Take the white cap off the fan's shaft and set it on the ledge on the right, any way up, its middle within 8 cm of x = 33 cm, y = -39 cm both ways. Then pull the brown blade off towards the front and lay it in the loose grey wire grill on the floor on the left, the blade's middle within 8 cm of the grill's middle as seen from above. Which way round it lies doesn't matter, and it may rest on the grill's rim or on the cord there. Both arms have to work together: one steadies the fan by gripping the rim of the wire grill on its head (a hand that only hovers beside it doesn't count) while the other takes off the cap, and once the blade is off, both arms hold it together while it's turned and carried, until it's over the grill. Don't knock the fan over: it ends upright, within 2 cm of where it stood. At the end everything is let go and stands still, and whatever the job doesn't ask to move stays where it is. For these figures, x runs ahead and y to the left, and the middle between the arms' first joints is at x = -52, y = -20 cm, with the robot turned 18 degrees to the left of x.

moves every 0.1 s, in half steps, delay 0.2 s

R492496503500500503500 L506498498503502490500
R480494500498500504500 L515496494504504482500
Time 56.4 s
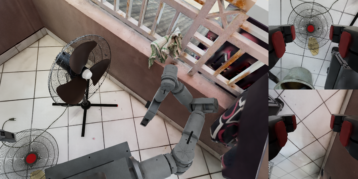C563 R566768331502600497546502589106e617698328 L351764282498600503594501535106e328701239

R464486504499502508500 L525494489509506468500e453494423
R450478509498504514500e513466498 L532492486512508456500e444500393
R439470515497506517500e515460497 L531486482515506452500
R431466518497506520500 L534484482516504454500
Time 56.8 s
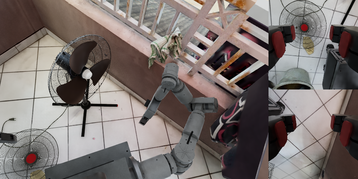C563 R561765333498600497547503588106e616696328 L354763280515599507594483531106e322702229

R430464516497506520500 L533476481516502454500
R433464517497506520500 L534474472515502452500
R434462518497506520500e498484501 L532460469516496454500
R436460517497508520500e498482501 L534452468517494453500e512546425
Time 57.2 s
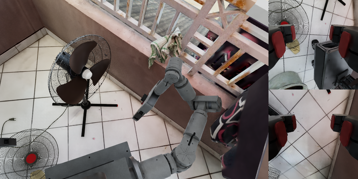C563 R549758338485599497551511585106e617691329 L361759276547586517583450525106e318708210

R436458517497506520500 L534434462519490454500e519548424
R436458517497506520500 L535416460518484457500
R439454518497506520500 L534402455517478465500
R441452518494506519500 L528386457515474474500
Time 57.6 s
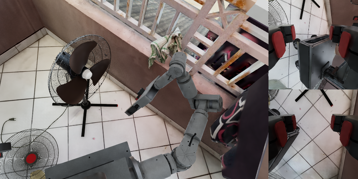C563 R537749343471596497554519582106e616688329 L367747269571563532560423521106e320718195

R441452518494508519500 L527380463514474485500
R444450519494508519500 L524378472511474495500
R447448519494506519500 L529378482508476507500e482452466
R447446519494506519500 L528376492508478514500
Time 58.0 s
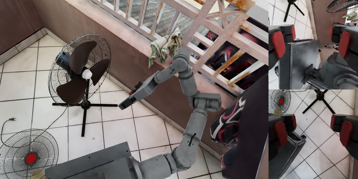C563 R527740347460591497556527579106e614687330 L372727262572548549543413522106e325725185

R449444518493506518500 L535376504509482526500
R453442517493506518500 L539378516509484533500
R457440519493506518500 L545388534511488539500
R457438519493508518500 L550396548510492545500
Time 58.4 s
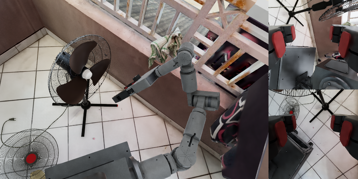C563 R516726353446584496556539573106e611685332 L378698261555554564551418526106e319702177

R459436518493506515500 L557408560511498546500
R460436517492506513500 L561424569513502548500
R460438517492506513500 L565436579514508547500
R460438517491506512500 L567448585513512545500
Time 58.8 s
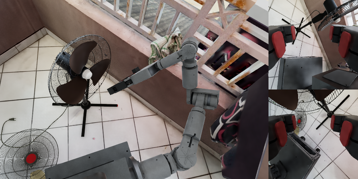C563 R508713358437577496555548568106e607681333 L389677273532562572574437522106e323662169

R455440516492506509500 L571460590515516544500
R449442515492504506500 L573468596516520543500
R439452512494504505500 L573476600517522540500
R431464511496504501500 L572484601517524537500
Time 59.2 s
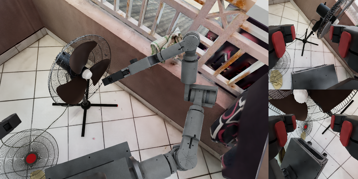C563 R500699363431572496555556562106e599674334 L402667292518563576593463509106e340633172

R432482505 L574490602518526534500
R435496503499502498500 L574494602516526533500
R449510498 L565500592513522528500
R464522494 L554508580511518522500
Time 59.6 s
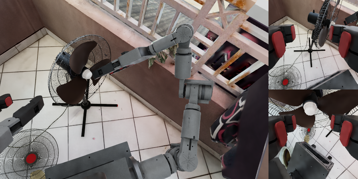C563 R488692365430572496556558559106e589666335 L417664314515557581599490488106e352620183

R476518495 L532510554505510511500
R484512495 L512510531
R488506494 L505506511
R491504494
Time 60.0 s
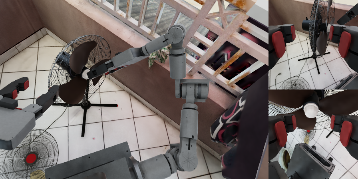C563 R482695366431572497557557559106e585668335 L427665328517554583597505477106e359615192

R492502496
R494502495
R494502495
R495502496
R496502498
hold
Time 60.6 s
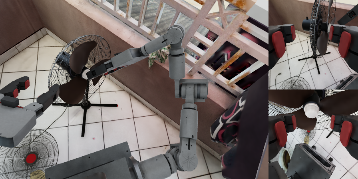C563 R481696365431572497557557559106e585668335 L426666329516554582597505477106e360615194

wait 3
R489508498 L503504515
R479516495 L506508528
R466528495500498503500 L509512543500502500500
R458536494 L513516555
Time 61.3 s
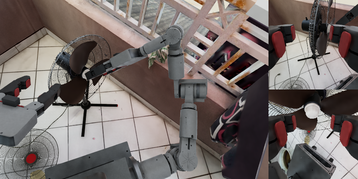C563 R479697365431572496557558559106e584669335 L427666331517554582597504477106e360615195

R464534494 L511520549
R470528497 L508522538
R482520499 L505514524
R490512500 L502508513
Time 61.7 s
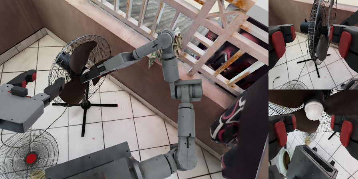C563 R472703364430571496555559559106e583674336 L429669340518554582597504476106e363614202

R496506501 L502504506
hold
hold
hold
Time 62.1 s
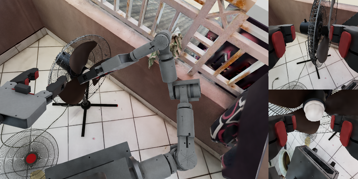C563 R470705364430571495555559559106e581676337 L430671344518554582597504476106e364614204

hold
R496504501500500500460 L501502504501500502460
R493508500499500498460 L502506509501500502460
R490512500500502497460 L502508513500500500460
R489514498502502499460 L503510515500500500460
R490510497500500500461 L504510512500500500475
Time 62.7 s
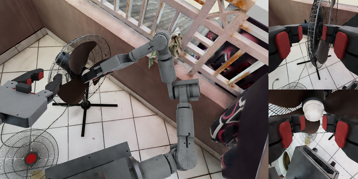C563 R469707364430572495556558559054e581677337 L431672345518554582597505476049e365614205

R493506498500500500476 L502506509500500500476
R498504501506498495482 L501502504
R502504503515496489482
R504502505524494482483
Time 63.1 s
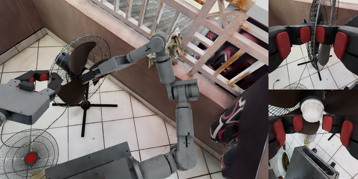C563 R467709363431572496557557559029e580677337 L431674347517554582597507476003e366614207

R505502506531492478484
R505502506532492476484
R505502506532492476490
R505500506532492476490
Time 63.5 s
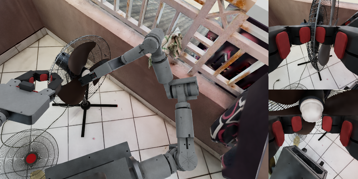C563 R468710364440580505560541569027e576671335 L431674347517554582597507476002e366614207

R505500506532492476490
R505500506532490476490
R505500506532490476490
R504500505526494481490
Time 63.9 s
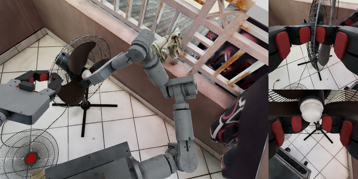C563 R469710366456586524560509580026e567662332 L431674347517554582597507476002e366614207

R502498503518496487490 Le492504506
R502500503508498494490 Le492504506
hold
hold
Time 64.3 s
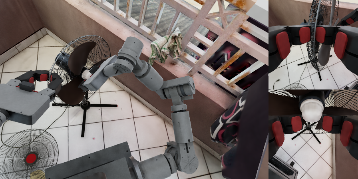C563 R469710367464586536556489582025e562657329 L431674347517554582597507476002e366614207

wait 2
R510482490500500500540
R520464480500500500540
R515472484490502507540
R507484492482504513540
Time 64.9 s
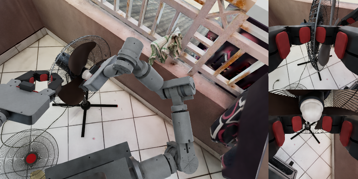C563 R471708366465586537556487582045e563656328 L431675347517554582597506476002e365614208

R503494498471508521540
R498500497463510527517
R497500500461510528500
R500500500463510527500
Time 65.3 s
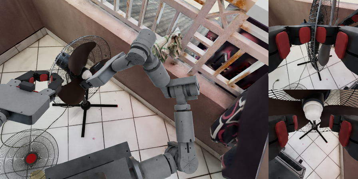C563 R472704363456586525559507580106e568658330 L431675347517554582597506476002e365614208

R496502501466508525500
R491504502469508522500
R491508502484504512500
R491510504
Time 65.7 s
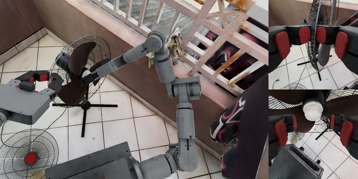C563 R471705363440580506560539570106e576667334 L431675347517554582597506476002e365614208

R495504504
hold
hold
hold
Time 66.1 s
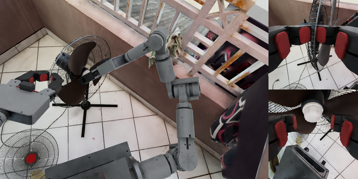C563 R470706364438578503559544568106e577670335 L431675347517554582597506476002e365614208

R496504498498500501460
R493508498498502501460
R489512498500502500460
R488516497500500500460
R492512499501500502461
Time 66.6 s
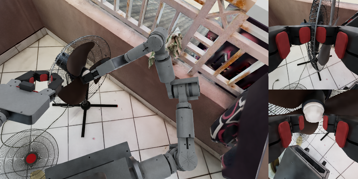C563 R469707364437578503559545567056e577671336 L431675347517554582597506476002e365614208

R493508498500500500477
R499506498505498496484
R504502502513498491484
R504502502521496485486
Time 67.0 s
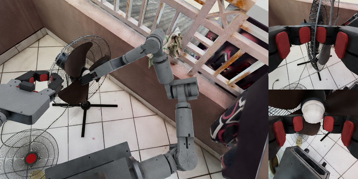C563 R467709364437578504559544568026e576672336 L431675347517554582597506476002e365614208

R505502504527492480486
R506502505531492478486
R508500504531492478490
R508498504531492478490
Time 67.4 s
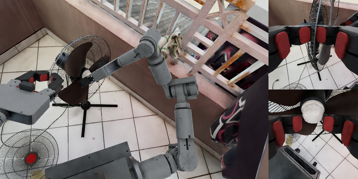C563 R468710364447583515561525575025e572667334 L431675347517554582597506476002e365614208

R508498504531494478490
R506498505529494479490
R506498508529492479490
R505498506531492478490
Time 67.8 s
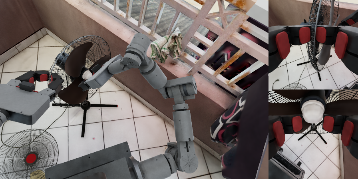C563 R469710365460586531558497581025e565659330 L431675347517554582597506476002e365614208

R505498506531492478490
R507498502524494482490
R510496497518496487490
R511496495508498494490
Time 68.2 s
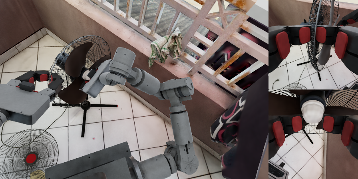C563 R470709366471583548551471581025e559654326 L431675347517554582597506476002e365614208

R508496494
R505498496
hold
hold
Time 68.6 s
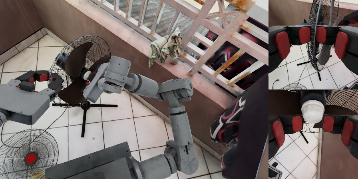C563 R472709365474581552548464580025e557653325 L431675347517554582597506476002e365614208

hold
R515496489
R529494479
R549484482504486485490
R562474487509472468490
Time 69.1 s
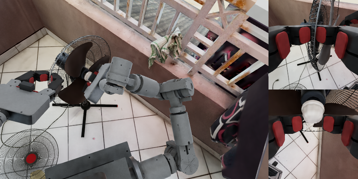C563 R474708364474581552548464580025e558652325 L431675347517554582597506476002e365614208

R566466509516468458490
R566462533520468453490
R566460553522470449490
R563460563524472448490
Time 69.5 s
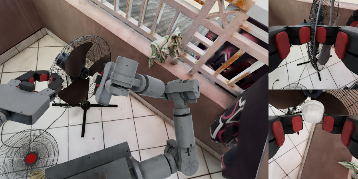C563 R487702364484582555521448583024e561646322 L431675347517554582597506476002e365614208

R563462573524474448490
R563464583523476446490
R562468591519478444490
R560470595516478444490
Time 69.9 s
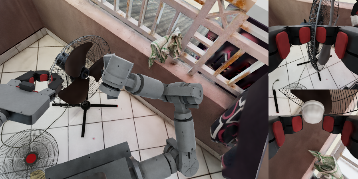C563 R501694378503574567481435573024e559640317 L431675347517554582597506476002e365614208

R557476602515476442490
R558482609513476443490
R552488615509476444490
R548496616506476444490
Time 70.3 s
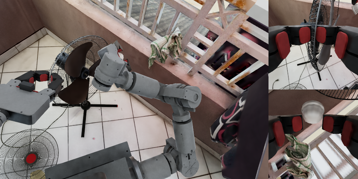C563 R514688399519561577442444559024e558639316 L431675347517554582597506476002e365614208

R545502616501474444490
R542510618498472447490
R536520607496476461490
R531528596495482474490
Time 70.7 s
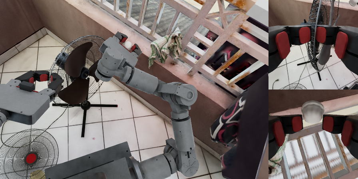C563 R524688423527549583414473543024e560643320 L431675347517554582597506476002e365614208

R524532579498492487490
R518534566
R517530550
R511524539
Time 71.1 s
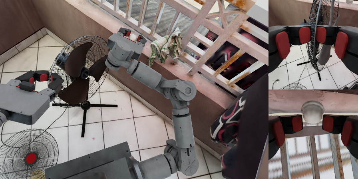C563 R531694443527546585407490535024e565649325 L431675347517554582597506476002e365614208

R507518522
R504514509
R502506503
hold
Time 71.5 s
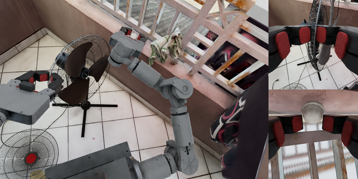C563 R533699449527546585407490535024e565653327 L431675347517554582597506476002e365614208

hold
hold
R499498498500500500540 L498496494500500500540
R498498497500500500540 L498492487500500500540
R496492488500500500540 L497488482500502500540
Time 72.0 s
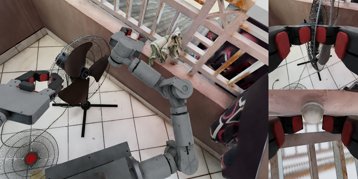C563 R533699450527546585407490535024e565653327 L431674347517554582597505476012e365614208

R494488482500500500540 L495488484500502503540
R490482470500500500540 L501480467500502503540
R488478459500500500519 L506470451501502502527
R478470432494504512508 L533468436500510497511
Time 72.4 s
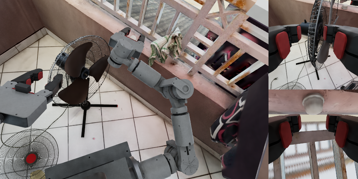C563 R532698447527546585407490535097e565651326 L430671343518554582597503477087e363615205

R471462410487510522500 L557468429497518492500
R470464408480514534500 L573478437496522491500
R471472412475516543500 L581490445495522489500
R471478407472516546500 L575526484496510495500
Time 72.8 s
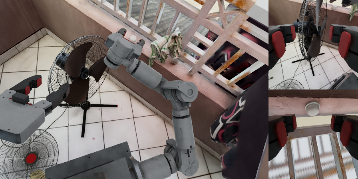C563 R527691432524555580410482540106e563645322 L439664330527554580595498469106e360615200

R471480402472514546500 L568564522498498501500
R474486397469512545500 L566572539498494504500
R475490392466510545500 L564576540496494505500
R479496387465508543500 L558576545499492506500
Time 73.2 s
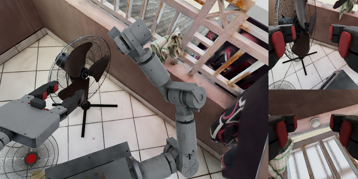C563 R521687412511576564425464555106e563637316 L455672329532555577594492466106e366614203

R479506384464506542500 L551578549500490507500
R481516390461502538500 L506554552501488512500
R479524397458496538500 L464534556503486515500
R470530415457494536500 L466506545504490512500
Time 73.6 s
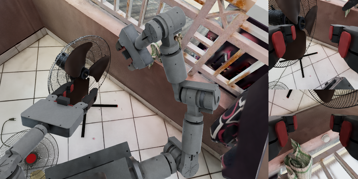C563 R517687388487590542441459570106e572634316 L465687338525557578596494474106e388610208

R466532433457494536500 L485488531502496506500
R459526461461494538500 L498480524e496506528
R453522480467496539500 L505476521
R458518496476498532500 L505478521
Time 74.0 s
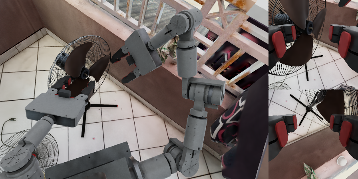C563 R510693372460591512448467579106e583641323 L460687347516556581598499481106e395611212

R461516504483498525500 L508476521
R471510511492498513500 L509480523
R479504513 L509480523
R490504507 L510484520
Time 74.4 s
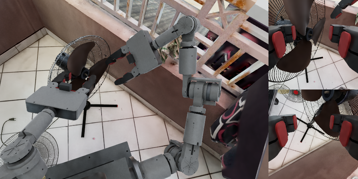C563 R502697371442581497454470583106e587651328 L462681352516556581598499481106e395612217

L510488517
L507494512
L503498508
hold
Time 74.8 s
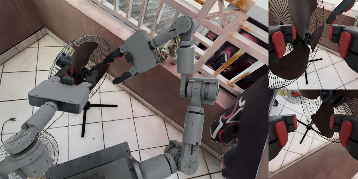C563 R500698372441581496454470583106e585651329 L464677357516556581598499481106e397614221

hold
hold
hold
hold
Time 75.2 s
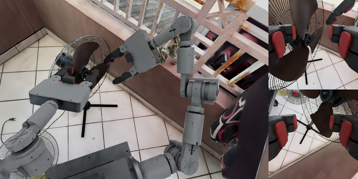C563 R500698372441581496454470583106e585651329 L464677357516556581598499481106e398614222

hold
hold
R489506505500502503500 L498504504501502502500
R477512512498502507500 L496510508504504502500
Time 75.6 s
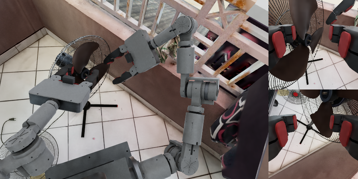C563 R500698372441581496454470583106e585652329 L464677357516556581598500481106e397614222

R461520521495504511500 L492520516507506500500
R451526528497506512500 L488528521512506499500
R447530526497504512500 L492522526512506499500
R447532526497504512500 L495514534509504498500
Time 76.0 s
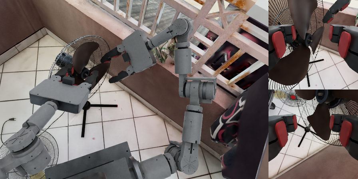C563 R494700376437577497457469585106e585656331 L463681359518554582597502477106e396614221

R450536517498502507500 L501510532
R455540506 L504502529
R464534502 L505500524
R473526500 L504500519
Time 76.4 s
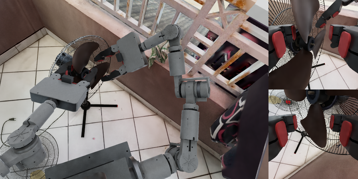C563 R483707380432573497461467586106e584664334 L462684366520549585597502476106e398613221

R483518500e484504502 L503502510
R490512500e486500501 L502500506e488504514
R494504499e487496499 Le488504511
Re486492498
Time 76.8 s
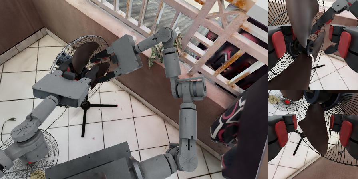C563 R478712381431573497461467586106e582667335 L463684369521549585597502475106e398615224

Re487492499
Re487494499
Re489494498
Re489492498
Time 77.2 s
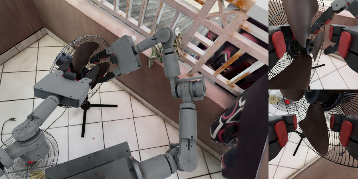C563 R477713381431573497461467586106e582668335 L464685369521550584597502475106e398615226

Re489492498
Re487494499
Re487494499
Re489492498
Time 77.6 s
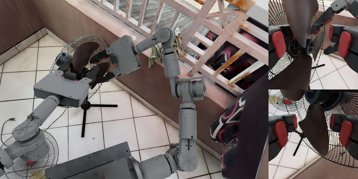C563 R477713380431573497461467586106e582668335 L464685369521550584597502475106e398615226

Re489492498
Re487494499
Re487494499
Re489492498
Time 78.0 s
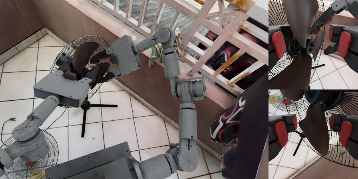C563 R477713380432573497461467586106e582668335 L464685369521550584597502475106e398615226

Re489492498
Re487494499
Re487494499
Re489492498
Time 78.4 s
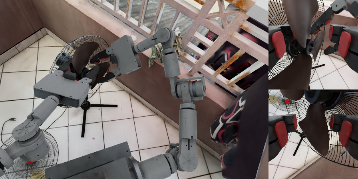C563 R477713381432573497461467586106e582668335 L464685369521550584597502475106e398615226

Re489492498
Re487494499
Re487494499
Re489492498
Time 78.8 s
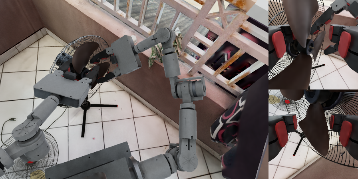C563 R477713381432573497461467586106e582668335 L464685369521550584597502475106e398615226

Re489492498
Re487492499
Re487494499
Re489492498
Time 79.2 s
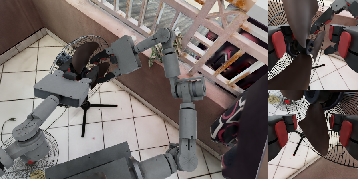C563 R477713380432573497461468586106e582668335 L464685369521550584597502475106e398615226

Re489492498
Re487494499
Re487494499
Re489492498
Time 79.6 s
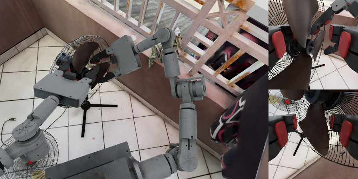C563 R477713381431573497461467586106e582668335 L464685369521550584597502475106e398615226

Re489492498
Re487494499
Re487494499
Re489492498
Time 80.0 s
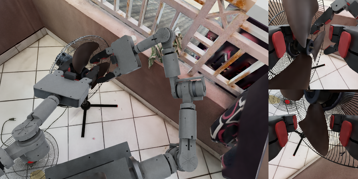C563 R477713381431573497461467586106e582668335 L464685369521550584597502475106e398615226

Re489492498
Re487494499
Re487494499
Re489492498
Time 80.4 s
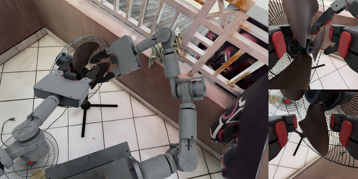C563 R477713381431573497461467586106e582668335 L464685369521550584597502475106e398615226

Re489492498
Re487494499
Re487494499
Re489492498
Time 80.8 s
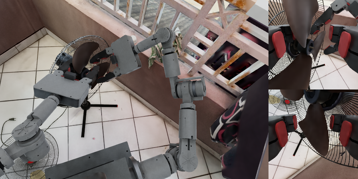C563 R477713381431573497461467586106e582668335 L464685369521550584597502475106e398615226

Re489492498
R497502502499498498460e486490498 L498502504502502499460
R494504505499498498460e483492497 L496504508502504499460
R489508505500500500460 L494504512500504497460
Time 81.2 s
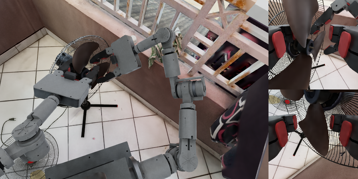C563 R477713381432573496461468586084e582667335 L463685370521549584597502475087e397615226

R488508507503500500460e496504501 L491508514499506496460
R489508508502500499487 L492506513499506496485
R488508507 L494506512499504496483
R492506503 L494506509
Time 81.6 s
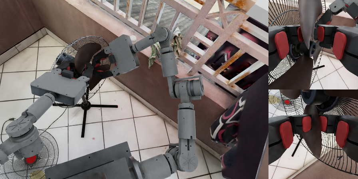C563 R475714381432573496460467586003e579666334 L462686372525549584596500471015e394616227

R497504502 L496502505500502497500
R516498491 L513496491e497500500
R533492478 L531492478e511496492
R532494479 L529492479
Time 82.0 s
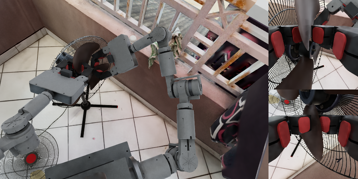C563 R473714382432573496460467585002e577666334 L462687373528548583595499469003e391616228

R522498486 L522494486
R511500495 L510498493
R504502499
hold
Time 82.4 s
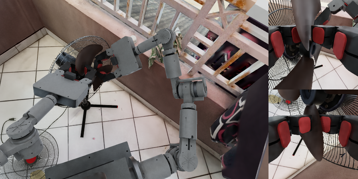C563 R478713378432573496460467585002e585669335 L467686370528548583595499469002e393616227

hold
hold
R509500496 L508498494
R517498490 L516494488
R530494480 L527492480
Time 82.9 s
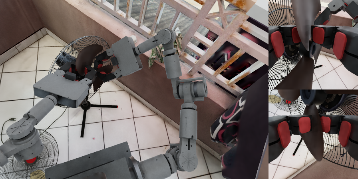C563 R479713378432573496460467585002e586669335 L467686369528548583595499469002e394616227

R540492473 L538490474
R540490460 L539488462
R538490450497500500498 L535488450
R512492425487492492498 L510488429496508498498e456488470
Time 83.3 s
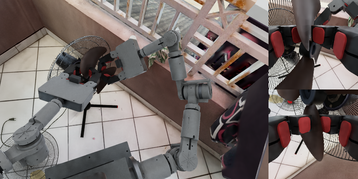C563 R485711373432573496460467585002e592671335 L473684364528548583595498469002e396615224

R486496403478488487498 L485490412494514495498e406488467
R461500390475490486498 L460494405492516496498
R443506385475492489498 L443498403490518497498
R436514388474496492498 L432508411487518499498
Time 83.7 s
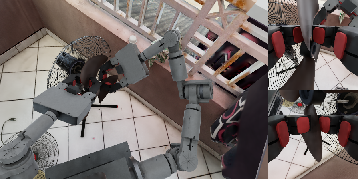C563 R486710356437576485454479586002e591669334 L474682348534551579593494463002e385613218

R428518392472500493498 L429510416486520498498
R424522397471502494498 L425518421486522501498
R422526401472504496498 L423520425486524501498
R419530403473508497498 L421528429484524502498
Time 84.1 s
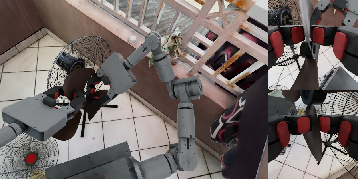C563 R472712333441575468451498587002e579672335 L459684329545558568588487454002e356621215

R417532407474512499498e466566500 L420532432484524502498
R414538409476516501498e476574501 L421536436484524502498
R413540412478518501498 L421540439482522503498
R411542416480520503498 L420546442484524505498
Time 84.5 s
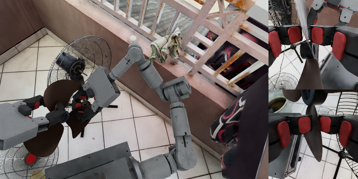C563 R456718315440569459455513588002e571681336 L444689316553565555581481444002e336635214

R410544417480522503498 L420546445484524505498
R408548421478522501498 L421552446482524503498
R406550425477520502498 L421554449482522503498
R405552428480520503498 L420560452482524503498
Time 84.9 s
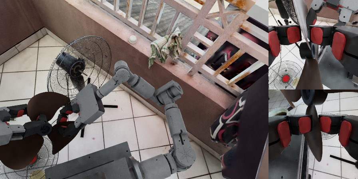C563 R435728295432560458468527591002e567697334 L424699302559573534571472435002e328647215

R406554430480520503498 L420562455482524503498
R404558437480520503498 L419566458482524503498
R405562438480518503498 L418570459484522502498
R401564443481518501498e447570445 L417574461484522502498
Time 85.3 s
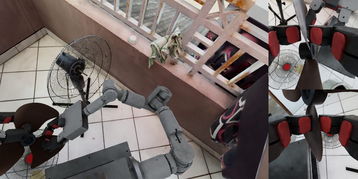C563 R414739280425552460481541589002e560710329 L406712293562578514562463430002e326654219

R401568446481518501498 L420576465485522503498
R401572453484516502498 L419582468487520502498
R404574457484516502498 L419584470487520499498
R414566464487512502498 L426576477490516500498
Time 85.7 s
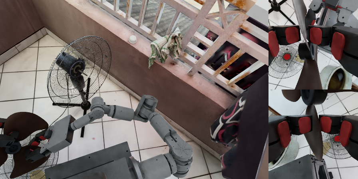C563 R393754269419546464491552585002e548724317 L388728286561579496554455428002e327659227

R424558467490510503498 L435570483493514500498
R450542479494506502498 L459548488496512501498
R471524487496502501498 L477528492497508500498
R486510495 L490512497502506499498
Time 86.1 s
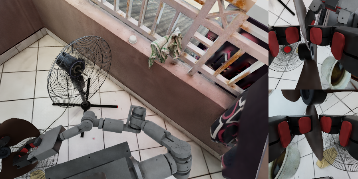C563 R376768262415542467498559580002e538732303 L373743281559579484548450428002e331665237

R498502497 L500502497503506498498
L502498499503504498498
L502500499503504498498
L503500500503506498498
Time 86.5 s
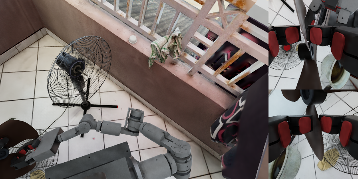C563 R374770261415541467498561579002e536733300 L371746281559579482548448429002e332667240

L503498500504506499498
L502498499504504499498
hold
hold
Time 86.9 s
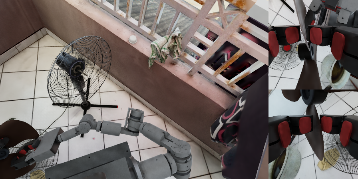C563 R374770261415541467499561579002e536733300 L371746281559579482547449428002e332667239

hold
hold
R503498500500500500540
R505498504500500500540
R511496505500500500540
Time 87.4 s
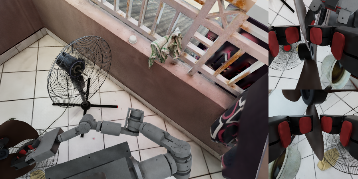C563 R374770260415541467498561579009e536733300 L371746281559579482547449428002e332667239

R516494508502500499540
R529486513500500500540
R542482516501500502529
R563474525500500500516
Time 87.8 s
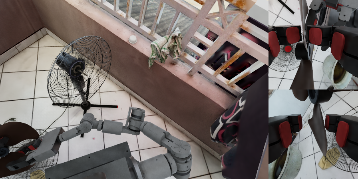C563 R376768261415541466498561579087e539733303 L372745281559579483545450426002e332667239

R582466534502500499505
R587464538
R588464539
R586464543
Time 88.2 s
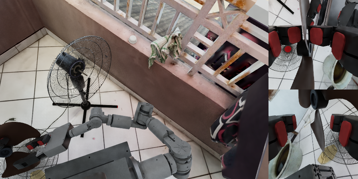C563 R390761267415540467498561579106e551733312 L372745281559579482544450426002e332667239

R582462541
R567470538
R557476530
R538486522
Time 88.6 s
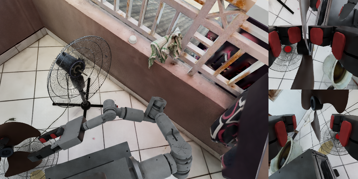C563 R408753276415541467498560580106e566730321 L372745281559579482544450426002e332667239

R522492513
R511496505
hold
hold
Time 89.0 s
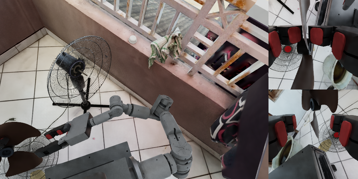C563 R415749280415541468499560580106e573728324 L372745281559579482544450426002e331667239

hold
L494506499498496501498
L489512498497490500498
L476524495497478500498
L467536492497470500498
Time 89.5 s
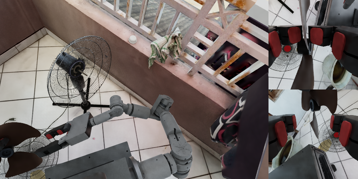C563 R415749280415541468499560580106e574727324 L371746280559579482546449427002e330668237

L454544491496460501498
L450548489496454501498
L451550487498454501498
L449550485498454501498
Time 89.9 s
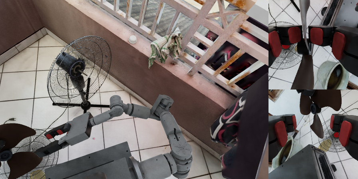C563 R415749280415541468499560580106e574727324 L364754278562579495562447442002e321672222

L451548484499452498498
L454548481499452498498
L455550479502454499498
L455550479503454498498
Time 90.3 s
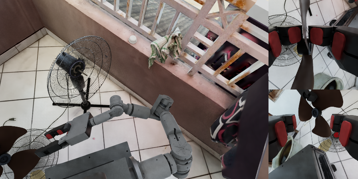C563 R415749280415541468499560580106e574727324 L354765274560579515578447468002e315680197

L458552476504454495498
L458552476505452494498
L462552476507454492498
L461552474507454490498
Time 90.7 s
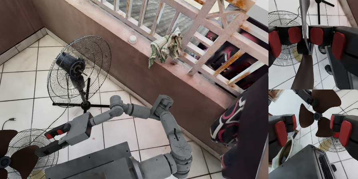C563 R415749280415541468499560580106e574727324 L345776270553577536583445494002e318689172

L465556473509454488498
L470560472511456487498e567540412
L471562474510458483498e566550427
L477566475510458480498
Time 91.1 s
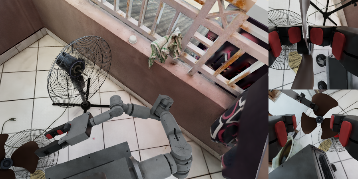C563 R415749280415541468499560580106e574727324 L339788264543570557577438518002e329695150

L481570477512460479498
L480572480512462476498
L490580483509464471498
L489584488508464470498
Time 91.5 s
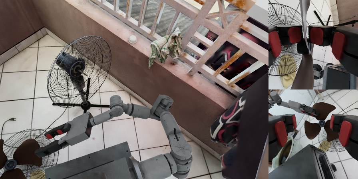C563 R415749280415541468499560580106e574727324 L335803258534559573559426533002e342706138

L497590492504466468498e539590516
L497590500504468468498e536592528
L504598502498470467498
L506602505494472465498
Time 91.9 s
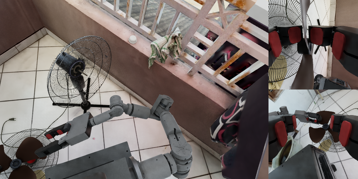C563 R415749280415541468499560580106e574727324 L333822256525550583531415542002e349721140

L507592510492474469498
L505584514493476473498
L504574509494484482498
L504562512497492490498
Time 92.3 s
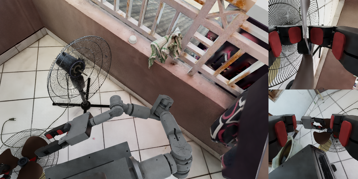C563 R415749280415541468499560580106e574727324 L334842256519549585501413550002e351735149

L501550504
L502538506
L501526502
L500514503
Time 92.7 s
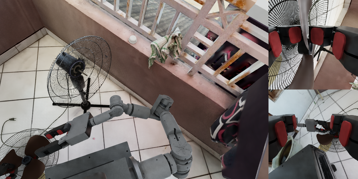C563 R415749280415541468499560580106e574727324 L334855257518549585491415551002e351743159

L500506503
hold
hold
hold
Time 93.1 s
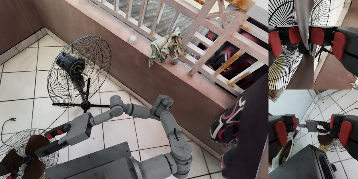C563 R415749280415541468499560580106e574727324 L334858258518549585491414551002e349745166

hold
L500500500500500500540
L500500500500500500540
L500500500500500500540
L500500500500500500540
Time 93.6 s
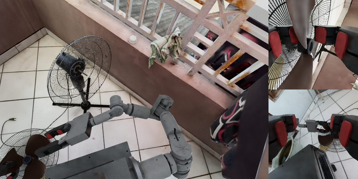C563 R415749280415541468499560580106e574727324 L334858258518549585491415551027e349745166

L500500500500500500540
L500500500500500500530
L500500500500500500529
L500500500500500500508
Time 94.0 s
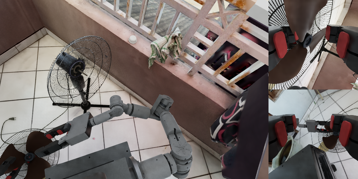C563 R415749280415541468499560580106e574727324 L334858257518549585491415551092e349745166

hold
hold
hold
L500498497
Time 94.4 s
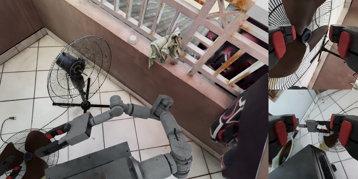C563 R415749280415541468499560580106e574727324 L334858257518549585491415551106e349745166

L498498494
L497494485
L496488481
L492478462
L489470444
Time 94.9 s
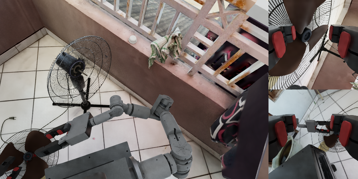C563 R415749280415541468499560580106e574727324 L335857256518549585491415551106e349745165

L486464433
L485464429
L487452442
L491442457
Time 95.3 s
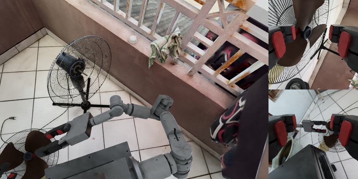C563 R415749280415541468499560580106e574727324 L332851246518549585491414551106e349741158

L495434474
L499426488
L501430494
L502442493
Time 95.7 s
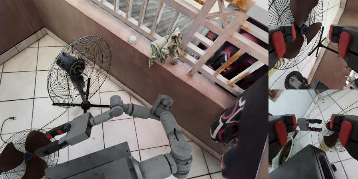C563 R415749280415541468499560580106e574727324 L330836237518548586491414551106e352731144

L501462492e518476474
L500478497e515492487
L499490498
hold
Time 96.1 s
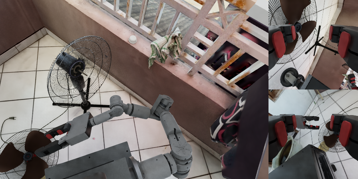C563 R415749280415541468499560580106e574727324 L330825237518549585491414551106e355722136

hold
hold
hold
hold
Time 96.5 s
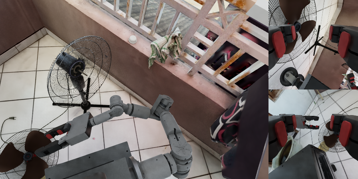C563 R415749280415541468499560580106e574727324 L330824237518549585491414551106e356722135

hold
hold
hold
hold
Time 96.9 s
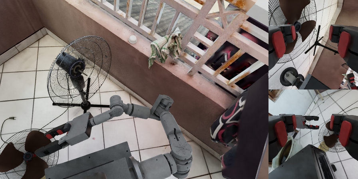C563 R415749280415541468499560580106e574727324 L330824237518549585491414551106e356722135

hold
hold
hold
hold
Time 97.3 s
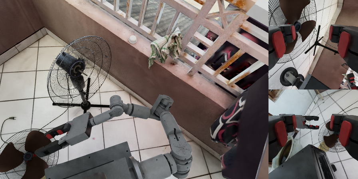C563 R415749280415541468499560580106e574727324 L330824237518549585491414551106e356722135

hold
hold
hold
hold
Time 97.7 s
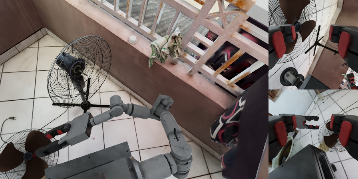C563 R415749280415541468499560580106e574727324 L330824237518549585491414551106e356722135

done
